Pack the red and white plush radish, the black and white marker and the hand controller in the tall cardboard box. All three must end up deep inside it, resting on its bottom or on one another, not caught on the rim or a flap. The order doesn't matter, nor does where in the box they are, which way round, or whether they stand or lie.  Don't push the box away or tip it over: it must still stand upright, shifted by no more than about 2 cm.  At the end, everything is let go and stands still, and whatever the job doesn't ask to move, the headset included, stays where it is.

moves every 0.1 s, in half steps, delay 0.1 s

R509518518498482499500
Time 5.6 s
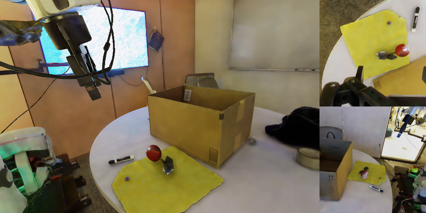C518 R461522348516596523469482594083e333454309

R516538537494466498500
R528564563491442495500
R539584580488426495500
R547596587485418496500
R551600588485414496500
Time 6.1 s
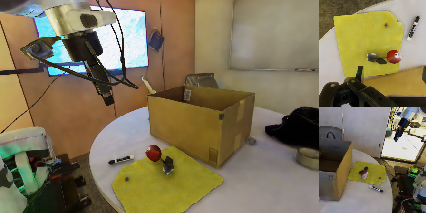C518 R463530357512596524444487582083e342450307

R554600585483412496500
R558596583483410496500
R561592583482410493500
R565590584482410493500
R567592585482412493500
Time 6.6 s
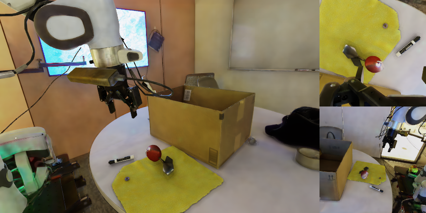C518 R469548375503598519408495540083e368439312

R567594588482412493500
R567594591484412494500
R569596592484412494500
R570596594485412493500
R570598594485412493500
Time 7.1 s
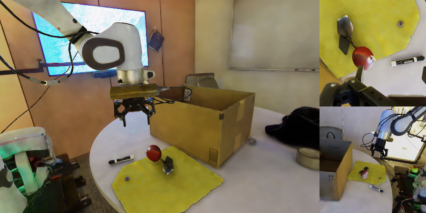C518 R476566391498600509401500484083e391437333

R565588587487420494500
R559580579488430492500
R548560564491446495500
R538542551495460496500
R530520533500476497500
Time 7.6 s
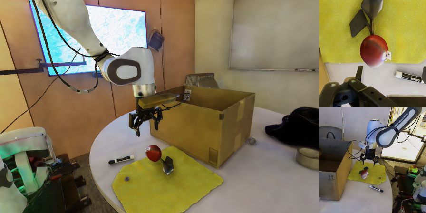C518 R484581404499600500419499442083e404443356

R523506522503486497500
R517496514504494498500
R511494512
R509494511
R508494509
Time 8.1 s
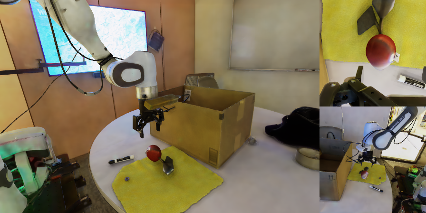C518 R486583406500600498423499436083e406445360

R508496506
R506498505
R503500503
hold
hold
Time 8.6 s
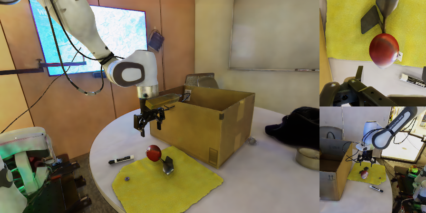C518 R487583407500600500423500436083e407445360

hold
R503532500
R505562497
R507590495
R508608494
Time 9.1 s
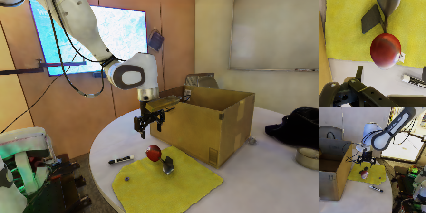C518 R487587408500600501423501436083e408447362

R507608495
R507600498
R507580501
R507562504
R507544504
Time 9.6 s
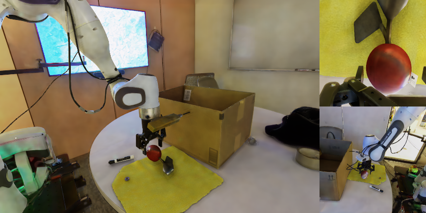C518 R487605406500600500423500436083e417455371

R506534505
R506518505500498500460
R505508504500498500460
R503500503500500500460
R503498503500500500460
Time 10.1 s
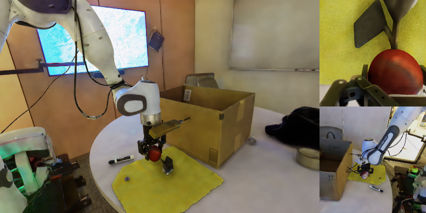C518 R488611406500600500424500436066e420459374

R500498503500500500460
R499498502500500500460
R497498500500500500460
R497498500500500500460
hold
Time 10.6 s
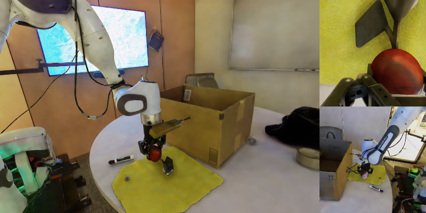C518 R488611407500600500424500435058e420458373

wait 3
R498468499
R498436499
R498394499
R494362495
R489354491
R483360486
R479404482
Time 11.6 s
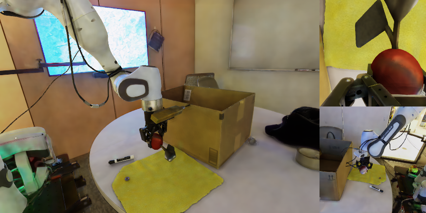C518 R491591409501600502424501435058e413451367

R478446479
R480480478494502500490
R483496477493502502490
R489498485
R495494493
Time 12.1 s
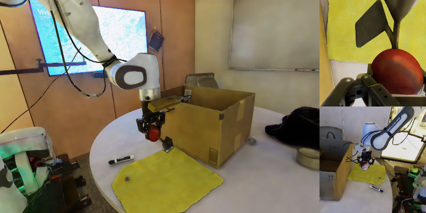C518 R489586407500600500424500435058e409446361

R501492498
R502492501
R502494501
hold
hold
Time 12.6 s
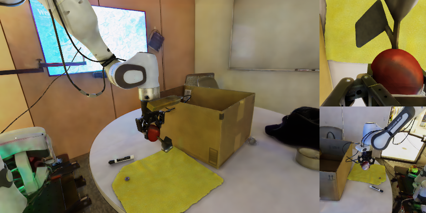C518 R488584407500600500424499435058e408446361

hold
hold
R505468507500494500490
R508434515500490500490
R515382526501482498490
R523342535501478498490
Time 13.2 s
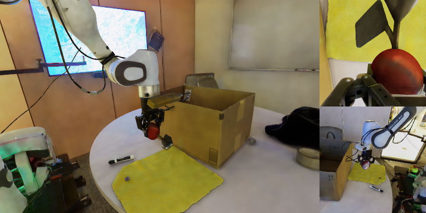C518 R488580407499600499426499433058e407445359

R530320549503474500490
R534316555503470500490
R547334577504466498490
R558354596503464497490
R572388622501462496490
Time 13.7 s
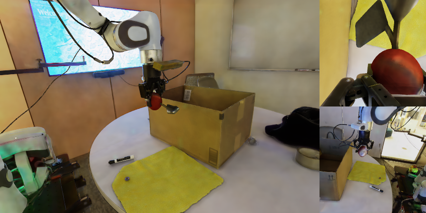C518 R493547416501600501437501422058e401440351

R586414643501460496490
R599452665501460496490
R610484680501462498490
R615518689501464498490
R619542690503464500490
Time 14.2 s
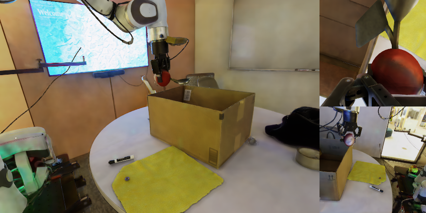C518 R506528438506600502455505411058e408447362

R608592670502462504490
R594632648500458506490
R568668605499460510490
R545692570498462512490
R528698542500470513490
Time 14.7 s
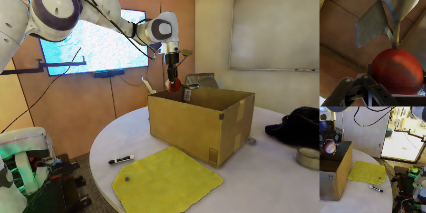C518 R519545461506600499475500403058e425470381

R518692528504476511490
R515682526506484508490
R512676523509488505490
R507674522509492505490
R503676518510494503490
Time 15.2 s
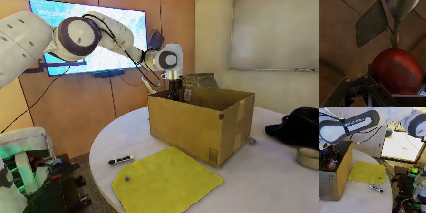C518 R521581463501600496486496401058e432487387

R503658515510494503490
R501640514510496503490
R502608513509496505490
R504584514509496505490
R507554516510496503490
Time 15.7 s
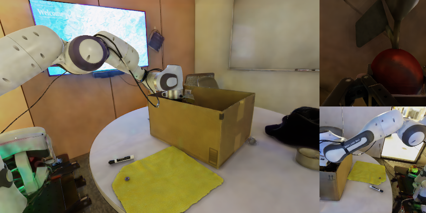C518 R521602463501600495486496401058e435497390

R509536518509496502490
R507526519509496502526
R506524518509498502526
R506526515509498502526
R504528514507498504519
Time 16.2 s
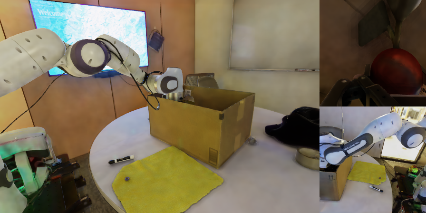C518 R521604463501600496487496401069e435499390

R504526511507498504510
R504520508506498502500
R502512507
R500502506
R498496506
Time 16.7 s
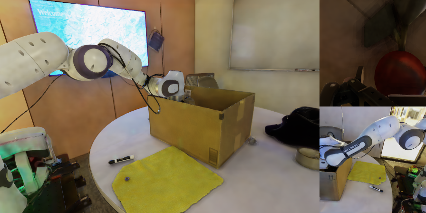C518 R522608464500600499488499401084e437503389

R497494503
R496496499
R495498496
R495498496
R495498496
R495498496
R495498496
R495498496
R495498496
R495498496
R495498496
R495498496
R497498495
R498496496
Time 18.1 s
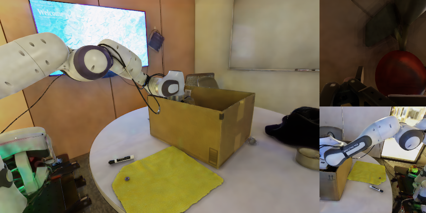C518 R522608465500600500488500401084e437503389

R500496497
R500496497
hold
hold
hold
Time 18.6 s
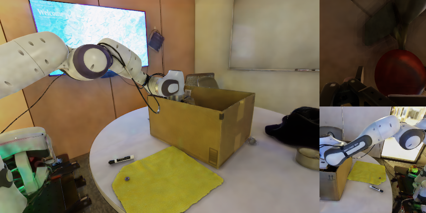C518 R521607465500600500488500401084e437502389

hold
hold
R500466500
R502430501
R503380500501498498500
R503344500
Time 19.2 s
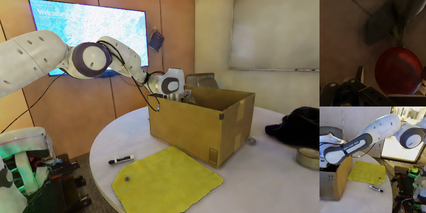C518 R522601466500600500488500401084e436498388

R503322497501492496500
R503318497501488496500
R505322497502486494493
R507328498501486493493
R493336486501484493492
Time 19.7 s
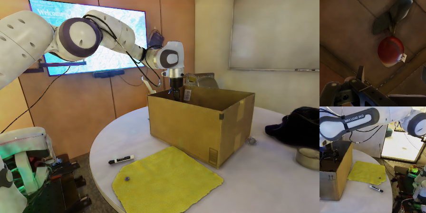C518 R522569467502600503493503400079e432483385

R481342479501482493500
R442376451501480496494
R404410424498480499500
R372454397496482502494
R354484384496482499500
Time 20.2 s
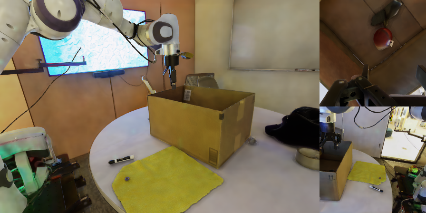C518 R515542461503600504503504400070e424466377

R339512374494482500495
R326542362492482504500
R321576356489482504495
R326592355489482504500
R342600368493482499494
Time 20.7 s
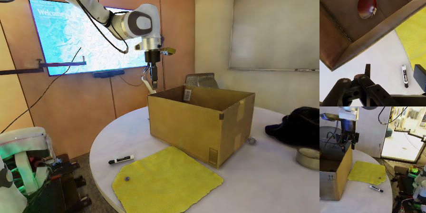C518 R485542439498600501513501401061e405444358

R361592385497480495500
R381592405501480493494
R397598418502480491500
R414612432503482490495
R426624442503482490500
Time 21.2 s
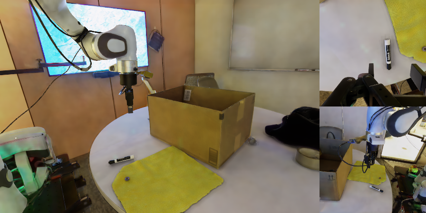C518 R462561420495600498522499402055e393438346

R439624454505482491495
R449622464505482491500
R469596481505484491500
R483576496505488491500
R501542514504490493500
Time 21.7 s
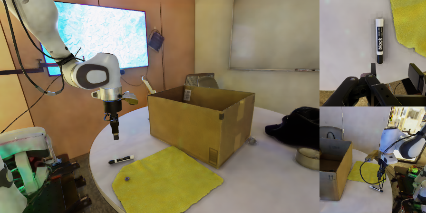C518 R447585407497600498529499404050e392437346

R515518526504492493500
R523502532504494493500
R526494535505494494500
R526494535505494494500
R526494535505494494500
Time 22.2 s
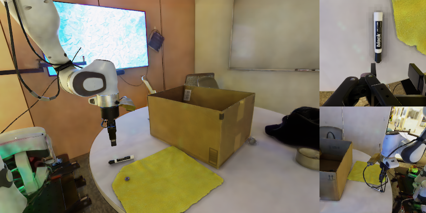C518 R445589406497600498531499405050e394438349

R522496529504496495500
R517500520
R512504510
R509504502
R504504498
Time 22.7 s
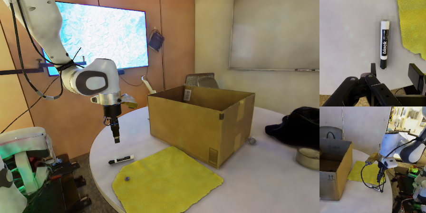C518 R447588410500600500533500406050e395439350

hold
hold
hold
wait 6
R500526500
R504554501
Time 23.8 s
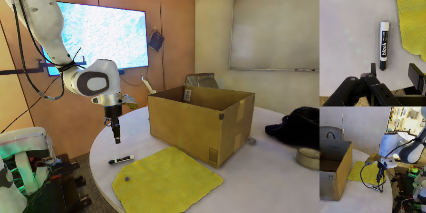C518 R448589410500600500533500406050e397439351

R504590501
R506618502
R506626502
R507622504
R509600508
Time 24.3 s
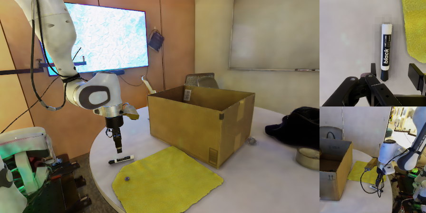C518 R448603409500600501533501406050e405444360

R509580508e566554548
R508560509e552542534
R506546508
R505532507
R502520507
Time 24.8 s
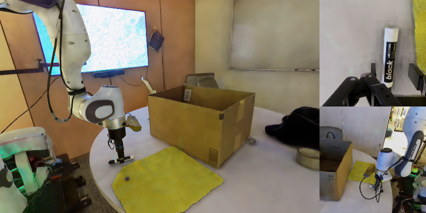C518 R449615409500600500535500406050e414452368

R501514508
R500510506
R500508506
R500508503
R500508503
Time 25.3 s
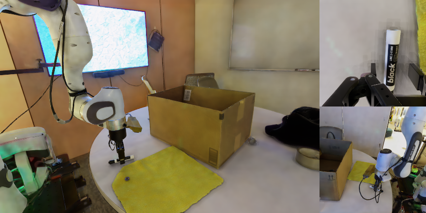C518 R449616410500600500534500406050e416453369

R500508503
R502504501
R500502500
hold
hold
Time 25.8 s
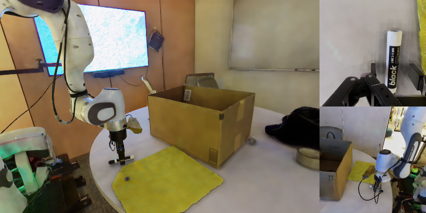C518 R449617410499600500533500406050e416454369

hold
R500498500498500499460
R500498500498500499460
R500498500498500499460
R501498498498500499464
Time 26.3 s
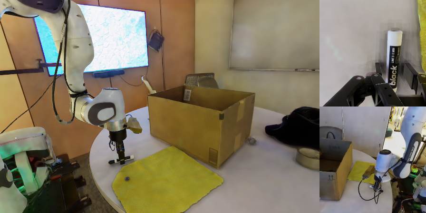C518 R449617411500600500533500406032e416454370

R500500494498500499473
R500500494498500499483
R500500494500500500483
R500500494500500500483
R500500494
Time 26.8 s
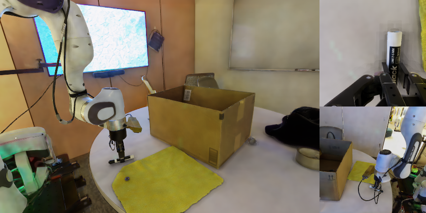C518 R449617411500600500533500406017e415453369

R500500494
R500500494
R500500494
R500468494
R498436496
R498396496
R496362499
R492350501
R487352500
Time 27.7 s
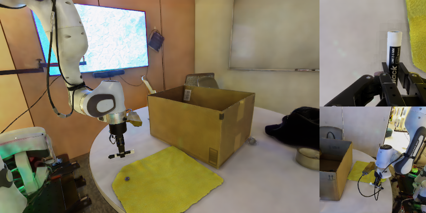C518 R451604411501600499532499405017e409447362

R486392498
R484434497
R485468496
R487486497
R489492501
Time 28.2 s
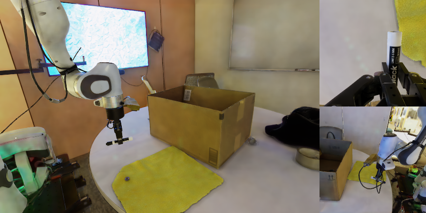C518 R450592410502600499532499405017e399440353

R490490505
R495490506
R496490505
R500492503
R502494501
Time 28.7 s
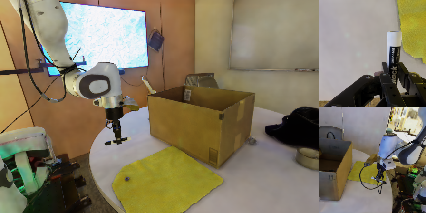C518 R449591410500600500533500406017e398440352

hold
hold
hold
hold
R512470508500504500490
R525438514500508500490
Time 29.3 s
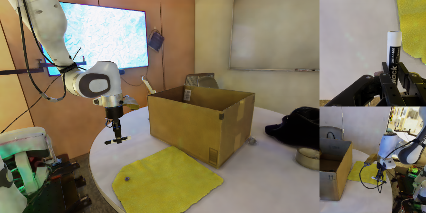C518 R449590410500600500533500406017e397439351

R546390523500512500490
R559352529501514498490
R574334536501516498490
R583332539501518498490
R599350544501520498490
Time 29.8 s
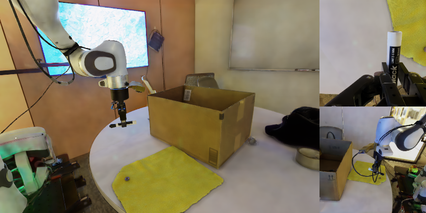C518 R457569415500600500527500404017e391437345

R614368552501522498490
R634400561500524500490
R652424571500524500490
R670458581499524502490
R683484587497524500490
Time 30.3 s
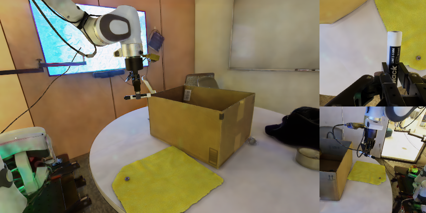C518 R479540425502600504516503401017e395439346

R693508591497524500490
R698522592496524499490
R700530591496522499490
R702532593497522497490
R695556589494524498490
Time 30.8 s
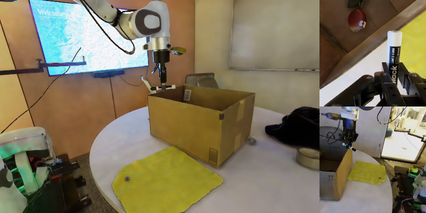C518 R507538438502600505506505400017e414448359

R686578584494524498490
R640576564494520498490
R609610551493520496490
R578636535490522499490
R550666521489520501490
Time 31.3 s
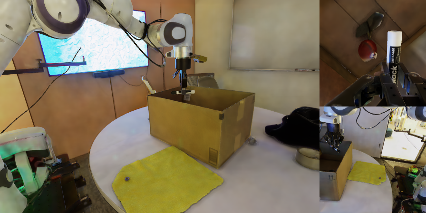C518 R530549449500600504495504400017e434471373

R535688511490516499490
R526692506491512498490
R523688504494508495490
R520682504495506490490
R519678503495506490490
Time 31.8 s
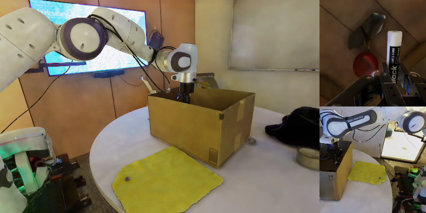C518 R532580450496600501490501401017e441487378

R516658500495506490490
R514640499495506490490
R516608500495504490490
R517586501495504490490
R519556503495504490490
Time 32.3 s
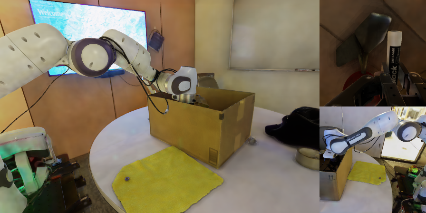C518 R532604450496600502489501401017e444498380

R519540503495504490490
R519528503495504490531
R516526503495504490531
R514528502494504492531
R511530499494504492522
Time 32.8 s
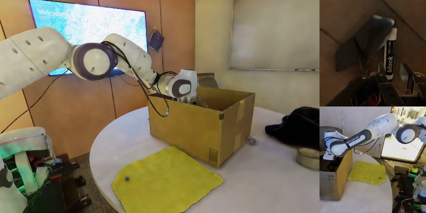C518 R533606450497600502488501401036e444501380

R510528501495502493513
R508522499497500495500
R506510500
R506500500
R504494498
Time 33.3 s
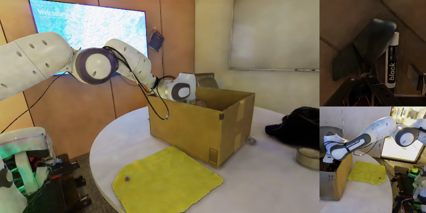C518 R534610450500600500488500401049e444504382

R501494498
R497496497
R495498496
R495500496
R495500496
R495500496
R495500496
R495500496
R495500496
R495500496
R496498499
R496498499
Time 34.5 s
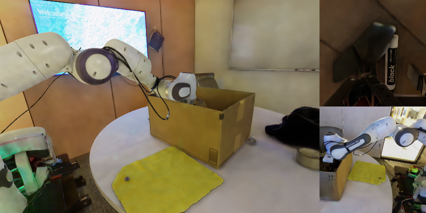C518 R535610450500600500488500401049e444504381

R497496500
R497496500
R497496500
R497496500
R497496500
R497496500
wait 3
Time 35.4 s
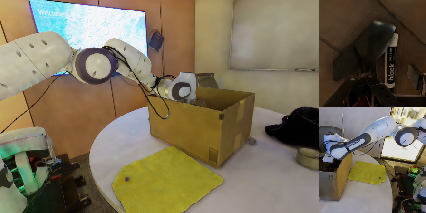C518 R534609450500600500488500401049e444504381

hold
hold
R500464500
R500424500
R502370501
R502330501500498497500
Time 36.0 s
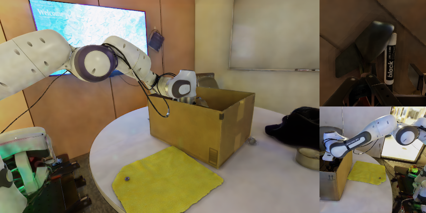C518 R535604450500600500488500401049e443501381

R500310503501496496500
R500306503502494494500
R497312503502492494500
R497318503502492494500
R472332502502490494500
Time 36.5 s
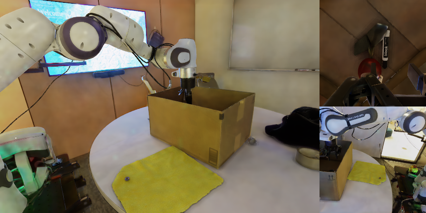C518 R536564452503600502492502400049e438482377

R448342503501490493500
R395386497498488496500
R350426491496488499500
R317468484493490502505
R305492476493492499505
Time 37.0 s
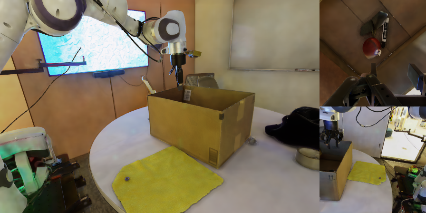C518 R522541453504600502500502400049e428465372

R302504471494496498500
R304506468495496496500
R307502468497498497500
R312498469498498496500
R319496469500498497500
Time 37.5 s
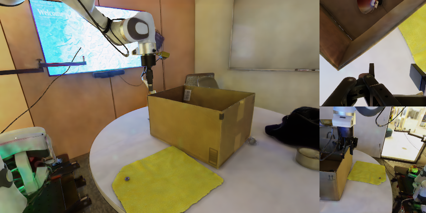C518 R483542450501600496508496400054e408447363

R323496473501498496500
R326496473502498494500
R328496477504500495500
R328496477504500495500
R327496479505500497500
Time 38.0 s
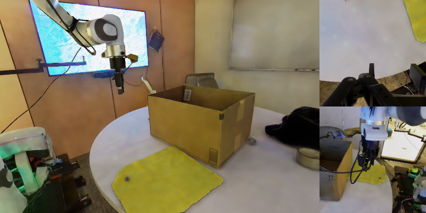C518 R443543444501600490515490402054e389438349

R327496479507500498504
R325494480508500499500
R325494480510500501505
R325494480510500501500
R325496480510500501500
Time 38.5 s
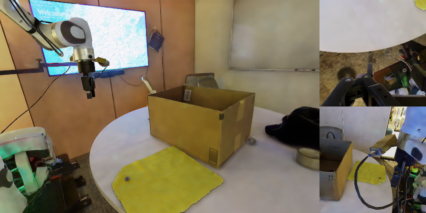C518 R408545436503599487520487403059e375436336

R324496479510500501500
R325502475512500502500e448510425
R326508470512498502500e456512428
R332522460510498503500
R336532455510498503500
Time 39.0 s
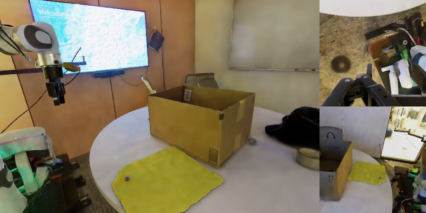C518 R377549426504599486525486404059e366437324

R342546448510498503500
R348556444512498505500
R359564441510498506500
R366566439510498506500
R388552455509500508500
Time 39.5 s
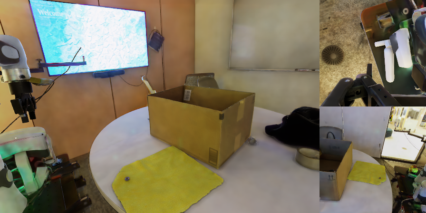C518 R349564408507599486531484406059e363439315

R404536471509502508500
R429512500508504509500
R445496519508506509500
R453488528508506512500
R456486531508506512500
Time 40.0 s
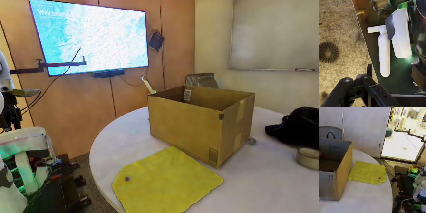C518 R342571401509599487532485407059e363440312

R456486531507506511500
R457484529507504511500
R459486523505504510500
R467488517502502507500
R481494510
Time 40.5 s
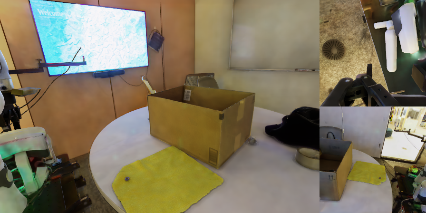C518 R339569403505599490531489406059e363439313

R490498505
hold
hold
hold
R503498500
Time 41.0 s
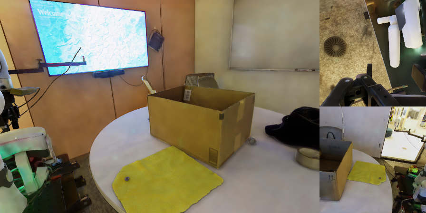C518 R336569404503599489531489405059e364439316

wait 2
R503498500
R504498501
R504498501
R504498501
R496524489497496497500
R487552478491490495500
R477584465485486493500
R469610456481482492500
R465622452478482492500
R462626452475484495500
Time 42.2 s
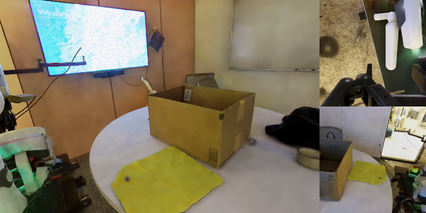C518 R334580399510598485538482409059e365438329

R465620455473488495500
R465614457470492498500
R470604461470498501500
R477598465470504501500
R485584471476506501500
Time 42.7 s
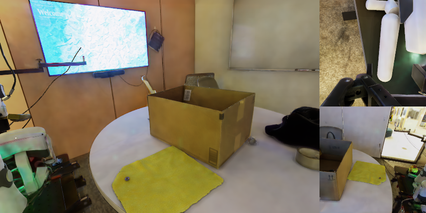C518 R333598392519595474543468416059e370440358

R487570476483504501500
R486554480490502502500
R489542485
R491526492
R491514498
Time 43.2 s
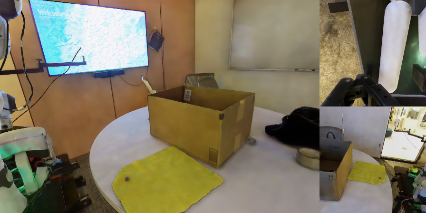C518 R333609387518592465542461418059e374448376

R492508501
R493504502
R495504503
R496504502
R496504502
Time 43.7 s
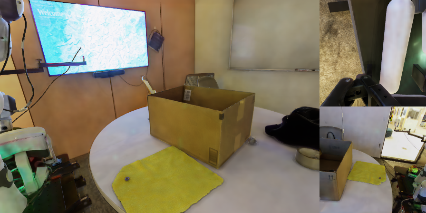C518 R332610387518592465542461418059e374449378

R496504499
hold
hold
hold
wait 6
R498502499500500500460
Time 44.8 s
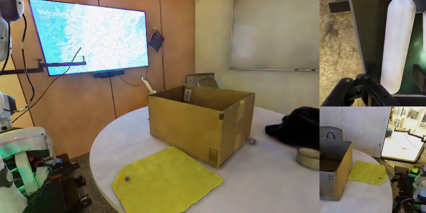C518 R332610387518592465542461418059e373449378

R498502499500500500460
R498502499498500499460
R500502497498500499460
R500502497498500499463
R501500498500500500469
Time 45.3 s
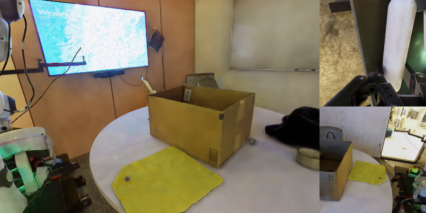C518 R332610387518592465541461418031e373449378

R501500498500500500469
R501500498500500500469
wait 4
R490486512502500501490
R480474527505500504490
R476444540516500509490
R477416549524500512490
R499388554532498514490
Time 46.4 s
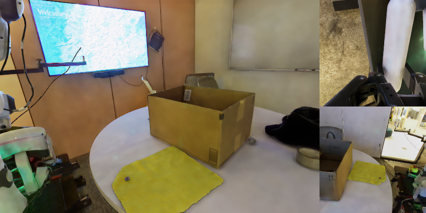C518 R328608390514593467542464416031e373448375

R527372555541496514490
R563366556545496509490
R587364558551496504490e409466166
R593372558551496501490
R586374557548496499490
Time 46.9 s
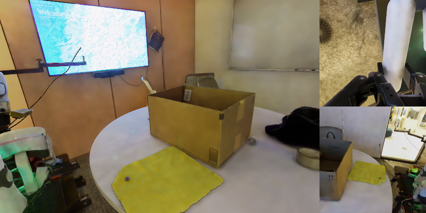C518 R328587400499599485543487411031e366438341

R561406536534496497490
R540440515520496498490
R524470499508496499490
R515488494
R510492495
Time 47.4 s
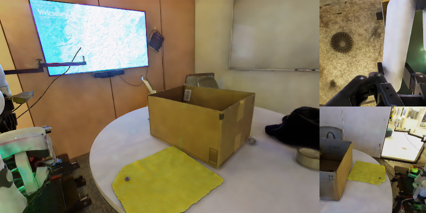C518 R335576405501600500545499411031e363439317

R507494495
R505492497
R507492498
R506494500
R503498500
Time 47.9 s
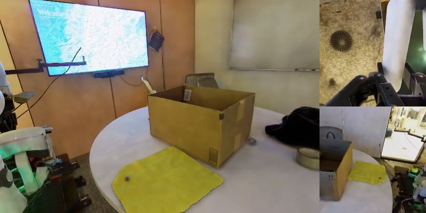C518 R336576404500600499546499411031e362439315

hold
hold
hold
hold
hold
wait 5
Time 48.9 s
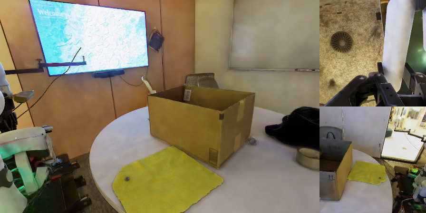C518 R336575404501600500546499411031e362439313

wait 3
R499498504
R499498504
R499498504
R521472518502506501490
R542446531502510501490
R576408549502516501490
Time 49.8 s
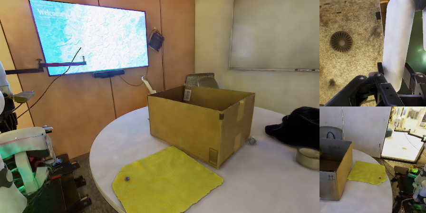C518 R337574405500600499543500410031e362440312

R603378558503518500490
R623362565503520497490
R634358564504520495490
R645372560501520496490
R652386556500520497490
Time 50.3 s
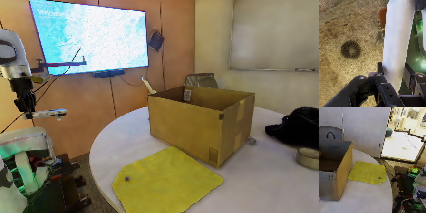C518 R358552419499600502529502404031e360442307

R664412550497520497490
R673430550497522497490
R680454548496520499490
R681472546494520500490
R683484547493520502490
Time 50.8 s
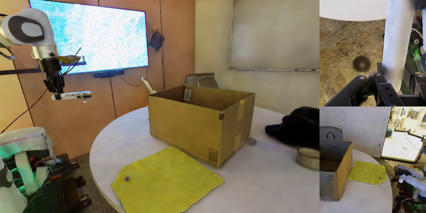C518 R386539428500600505515504401031e359441313

R684490549495520503490
R687494551496520502490
R689494553497518500490
R693496551497518500490
R693498548500518500490
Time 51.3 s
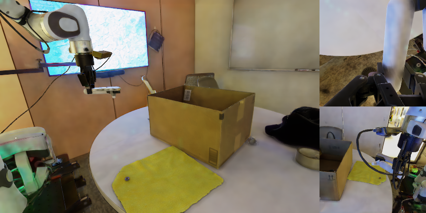C518 R420536435500600504499504400031e369436329

R695498545500518500490
R698500542501520498490
R699502538500520497490
R700504533500520497490
R701506529500520497490
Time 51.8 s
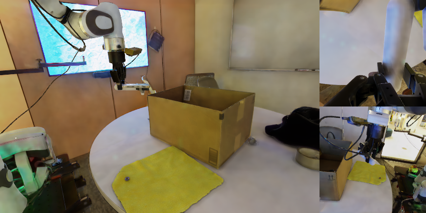C518 R455535442500600507484507402031e386437344

R704506526500520497490
R703508523500520497490
R703508520500520497490
R701508516500520497490
R701508516498520499490
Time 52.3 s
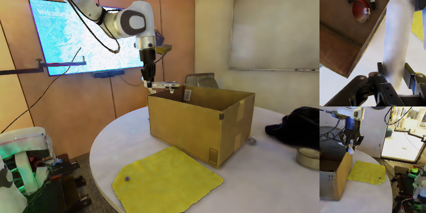C518 R492535445503599512469512406031e406443355

R701508516498520499490
R703510517498520499490
R696536519497524500490
R689564519495528503490
R643616517492528509490
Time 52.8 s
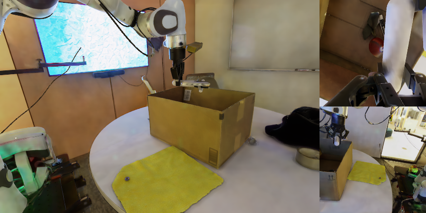C518 R527536446505599514456515411031e426459365

R606656517489528509490
R562678516489526509490
R531686513488522511490
R515680507489514507490
R510670506492508501490
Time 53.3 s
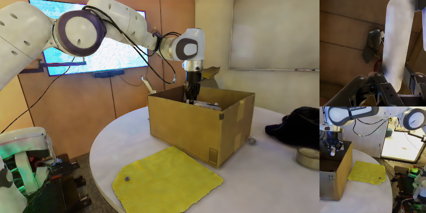C518 R541565447498600509442507419031e442484373

R509664505494506498490
R509662502495504496490
R507642501494502495490
R507624501494502495490
R507592501494500495490
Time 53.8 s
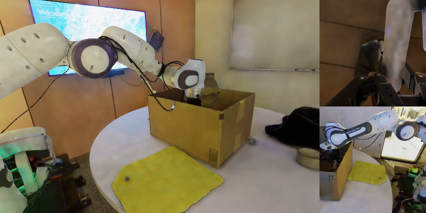C518 R541599447496600508439504421031e447500376

R510568501494500495490
R512538502494500495490
R512520502495500493490
R509508502495500493533
R506506500494500495533
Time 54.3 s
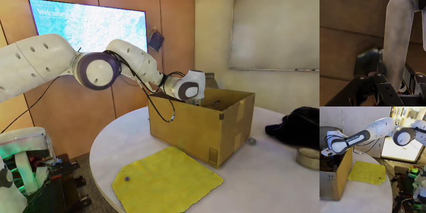C518 R541606448497600509439505421031e448507377

R504506498494500495533
R503510497493500496524
R500512497494500498515
R500512497496500499506
R500508497
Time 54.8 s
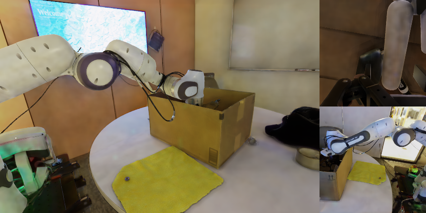C518 R542607448499600507439505421063e447507378

R501504496
R501500496
R501498496
R500498497
hold
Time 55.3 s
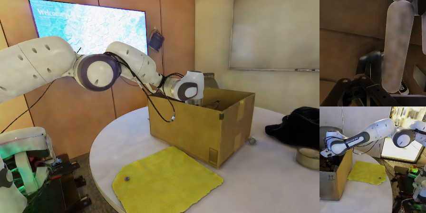C518 R542607448499600506439504421063e447508378

R497500497
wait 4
R498468499
R500436500
R497388500
R496348499500502500500
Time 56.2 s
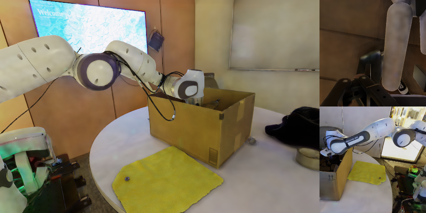C518 R543604448499600506439504421063e447506378

R492324501501504498500
R486318498501508496500
R481322494501510496500
R477330493500512497500
R474336494498512496500
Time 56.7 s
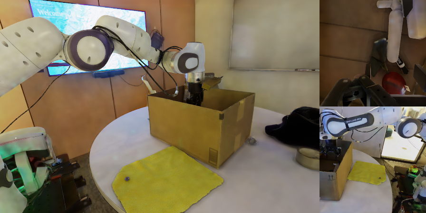C518 R545569450504600508435509424063e444491376

R477340493500512494500
R481356494500512494500
R482370493498510496500
R487404494498508496500
R491432498498506496500
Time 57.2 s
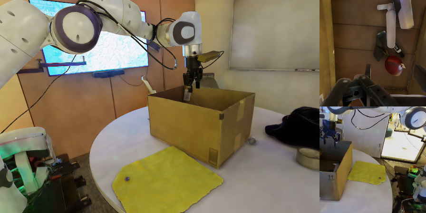C518 R543541450507599509430512429063e440480374

R494466498
R496486499
R496496499
R496496499
R496496499
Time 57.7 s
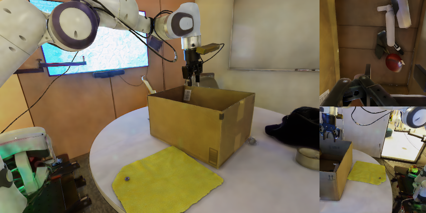C518 R543537450508599509429512430063e439479374

R497496500
R496496502
R496496502
R496496499
R497496497
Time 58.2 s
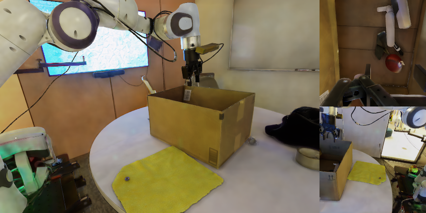C518 R542537450509599508430512430063e438479375

R497498497
hold
R496502499
R496502499
R496502499
hold
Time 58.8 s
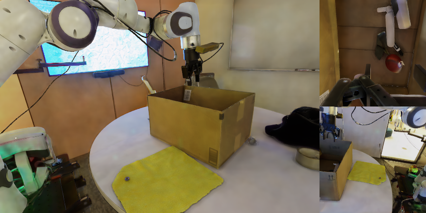C518 R542536450509599508430512430063e438478374

hold
hold
hold
hold
hold
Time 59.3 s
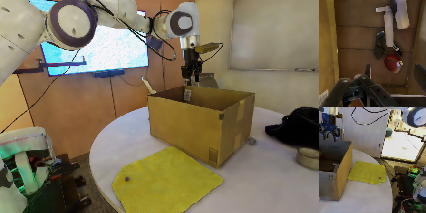C518 R542536449509599507429512430063e438478374

hold
hold
hold
hold
hold
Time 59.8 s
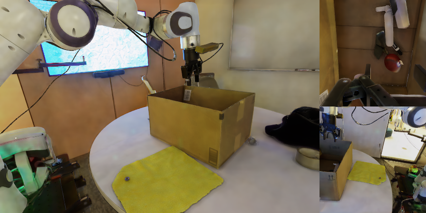C518 R542536449509599508429512430063e438478374

hold
hold
hold
hold
hold
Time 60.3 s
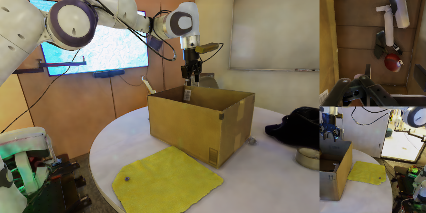C518 R542536449509599508429512430063e438478374

done
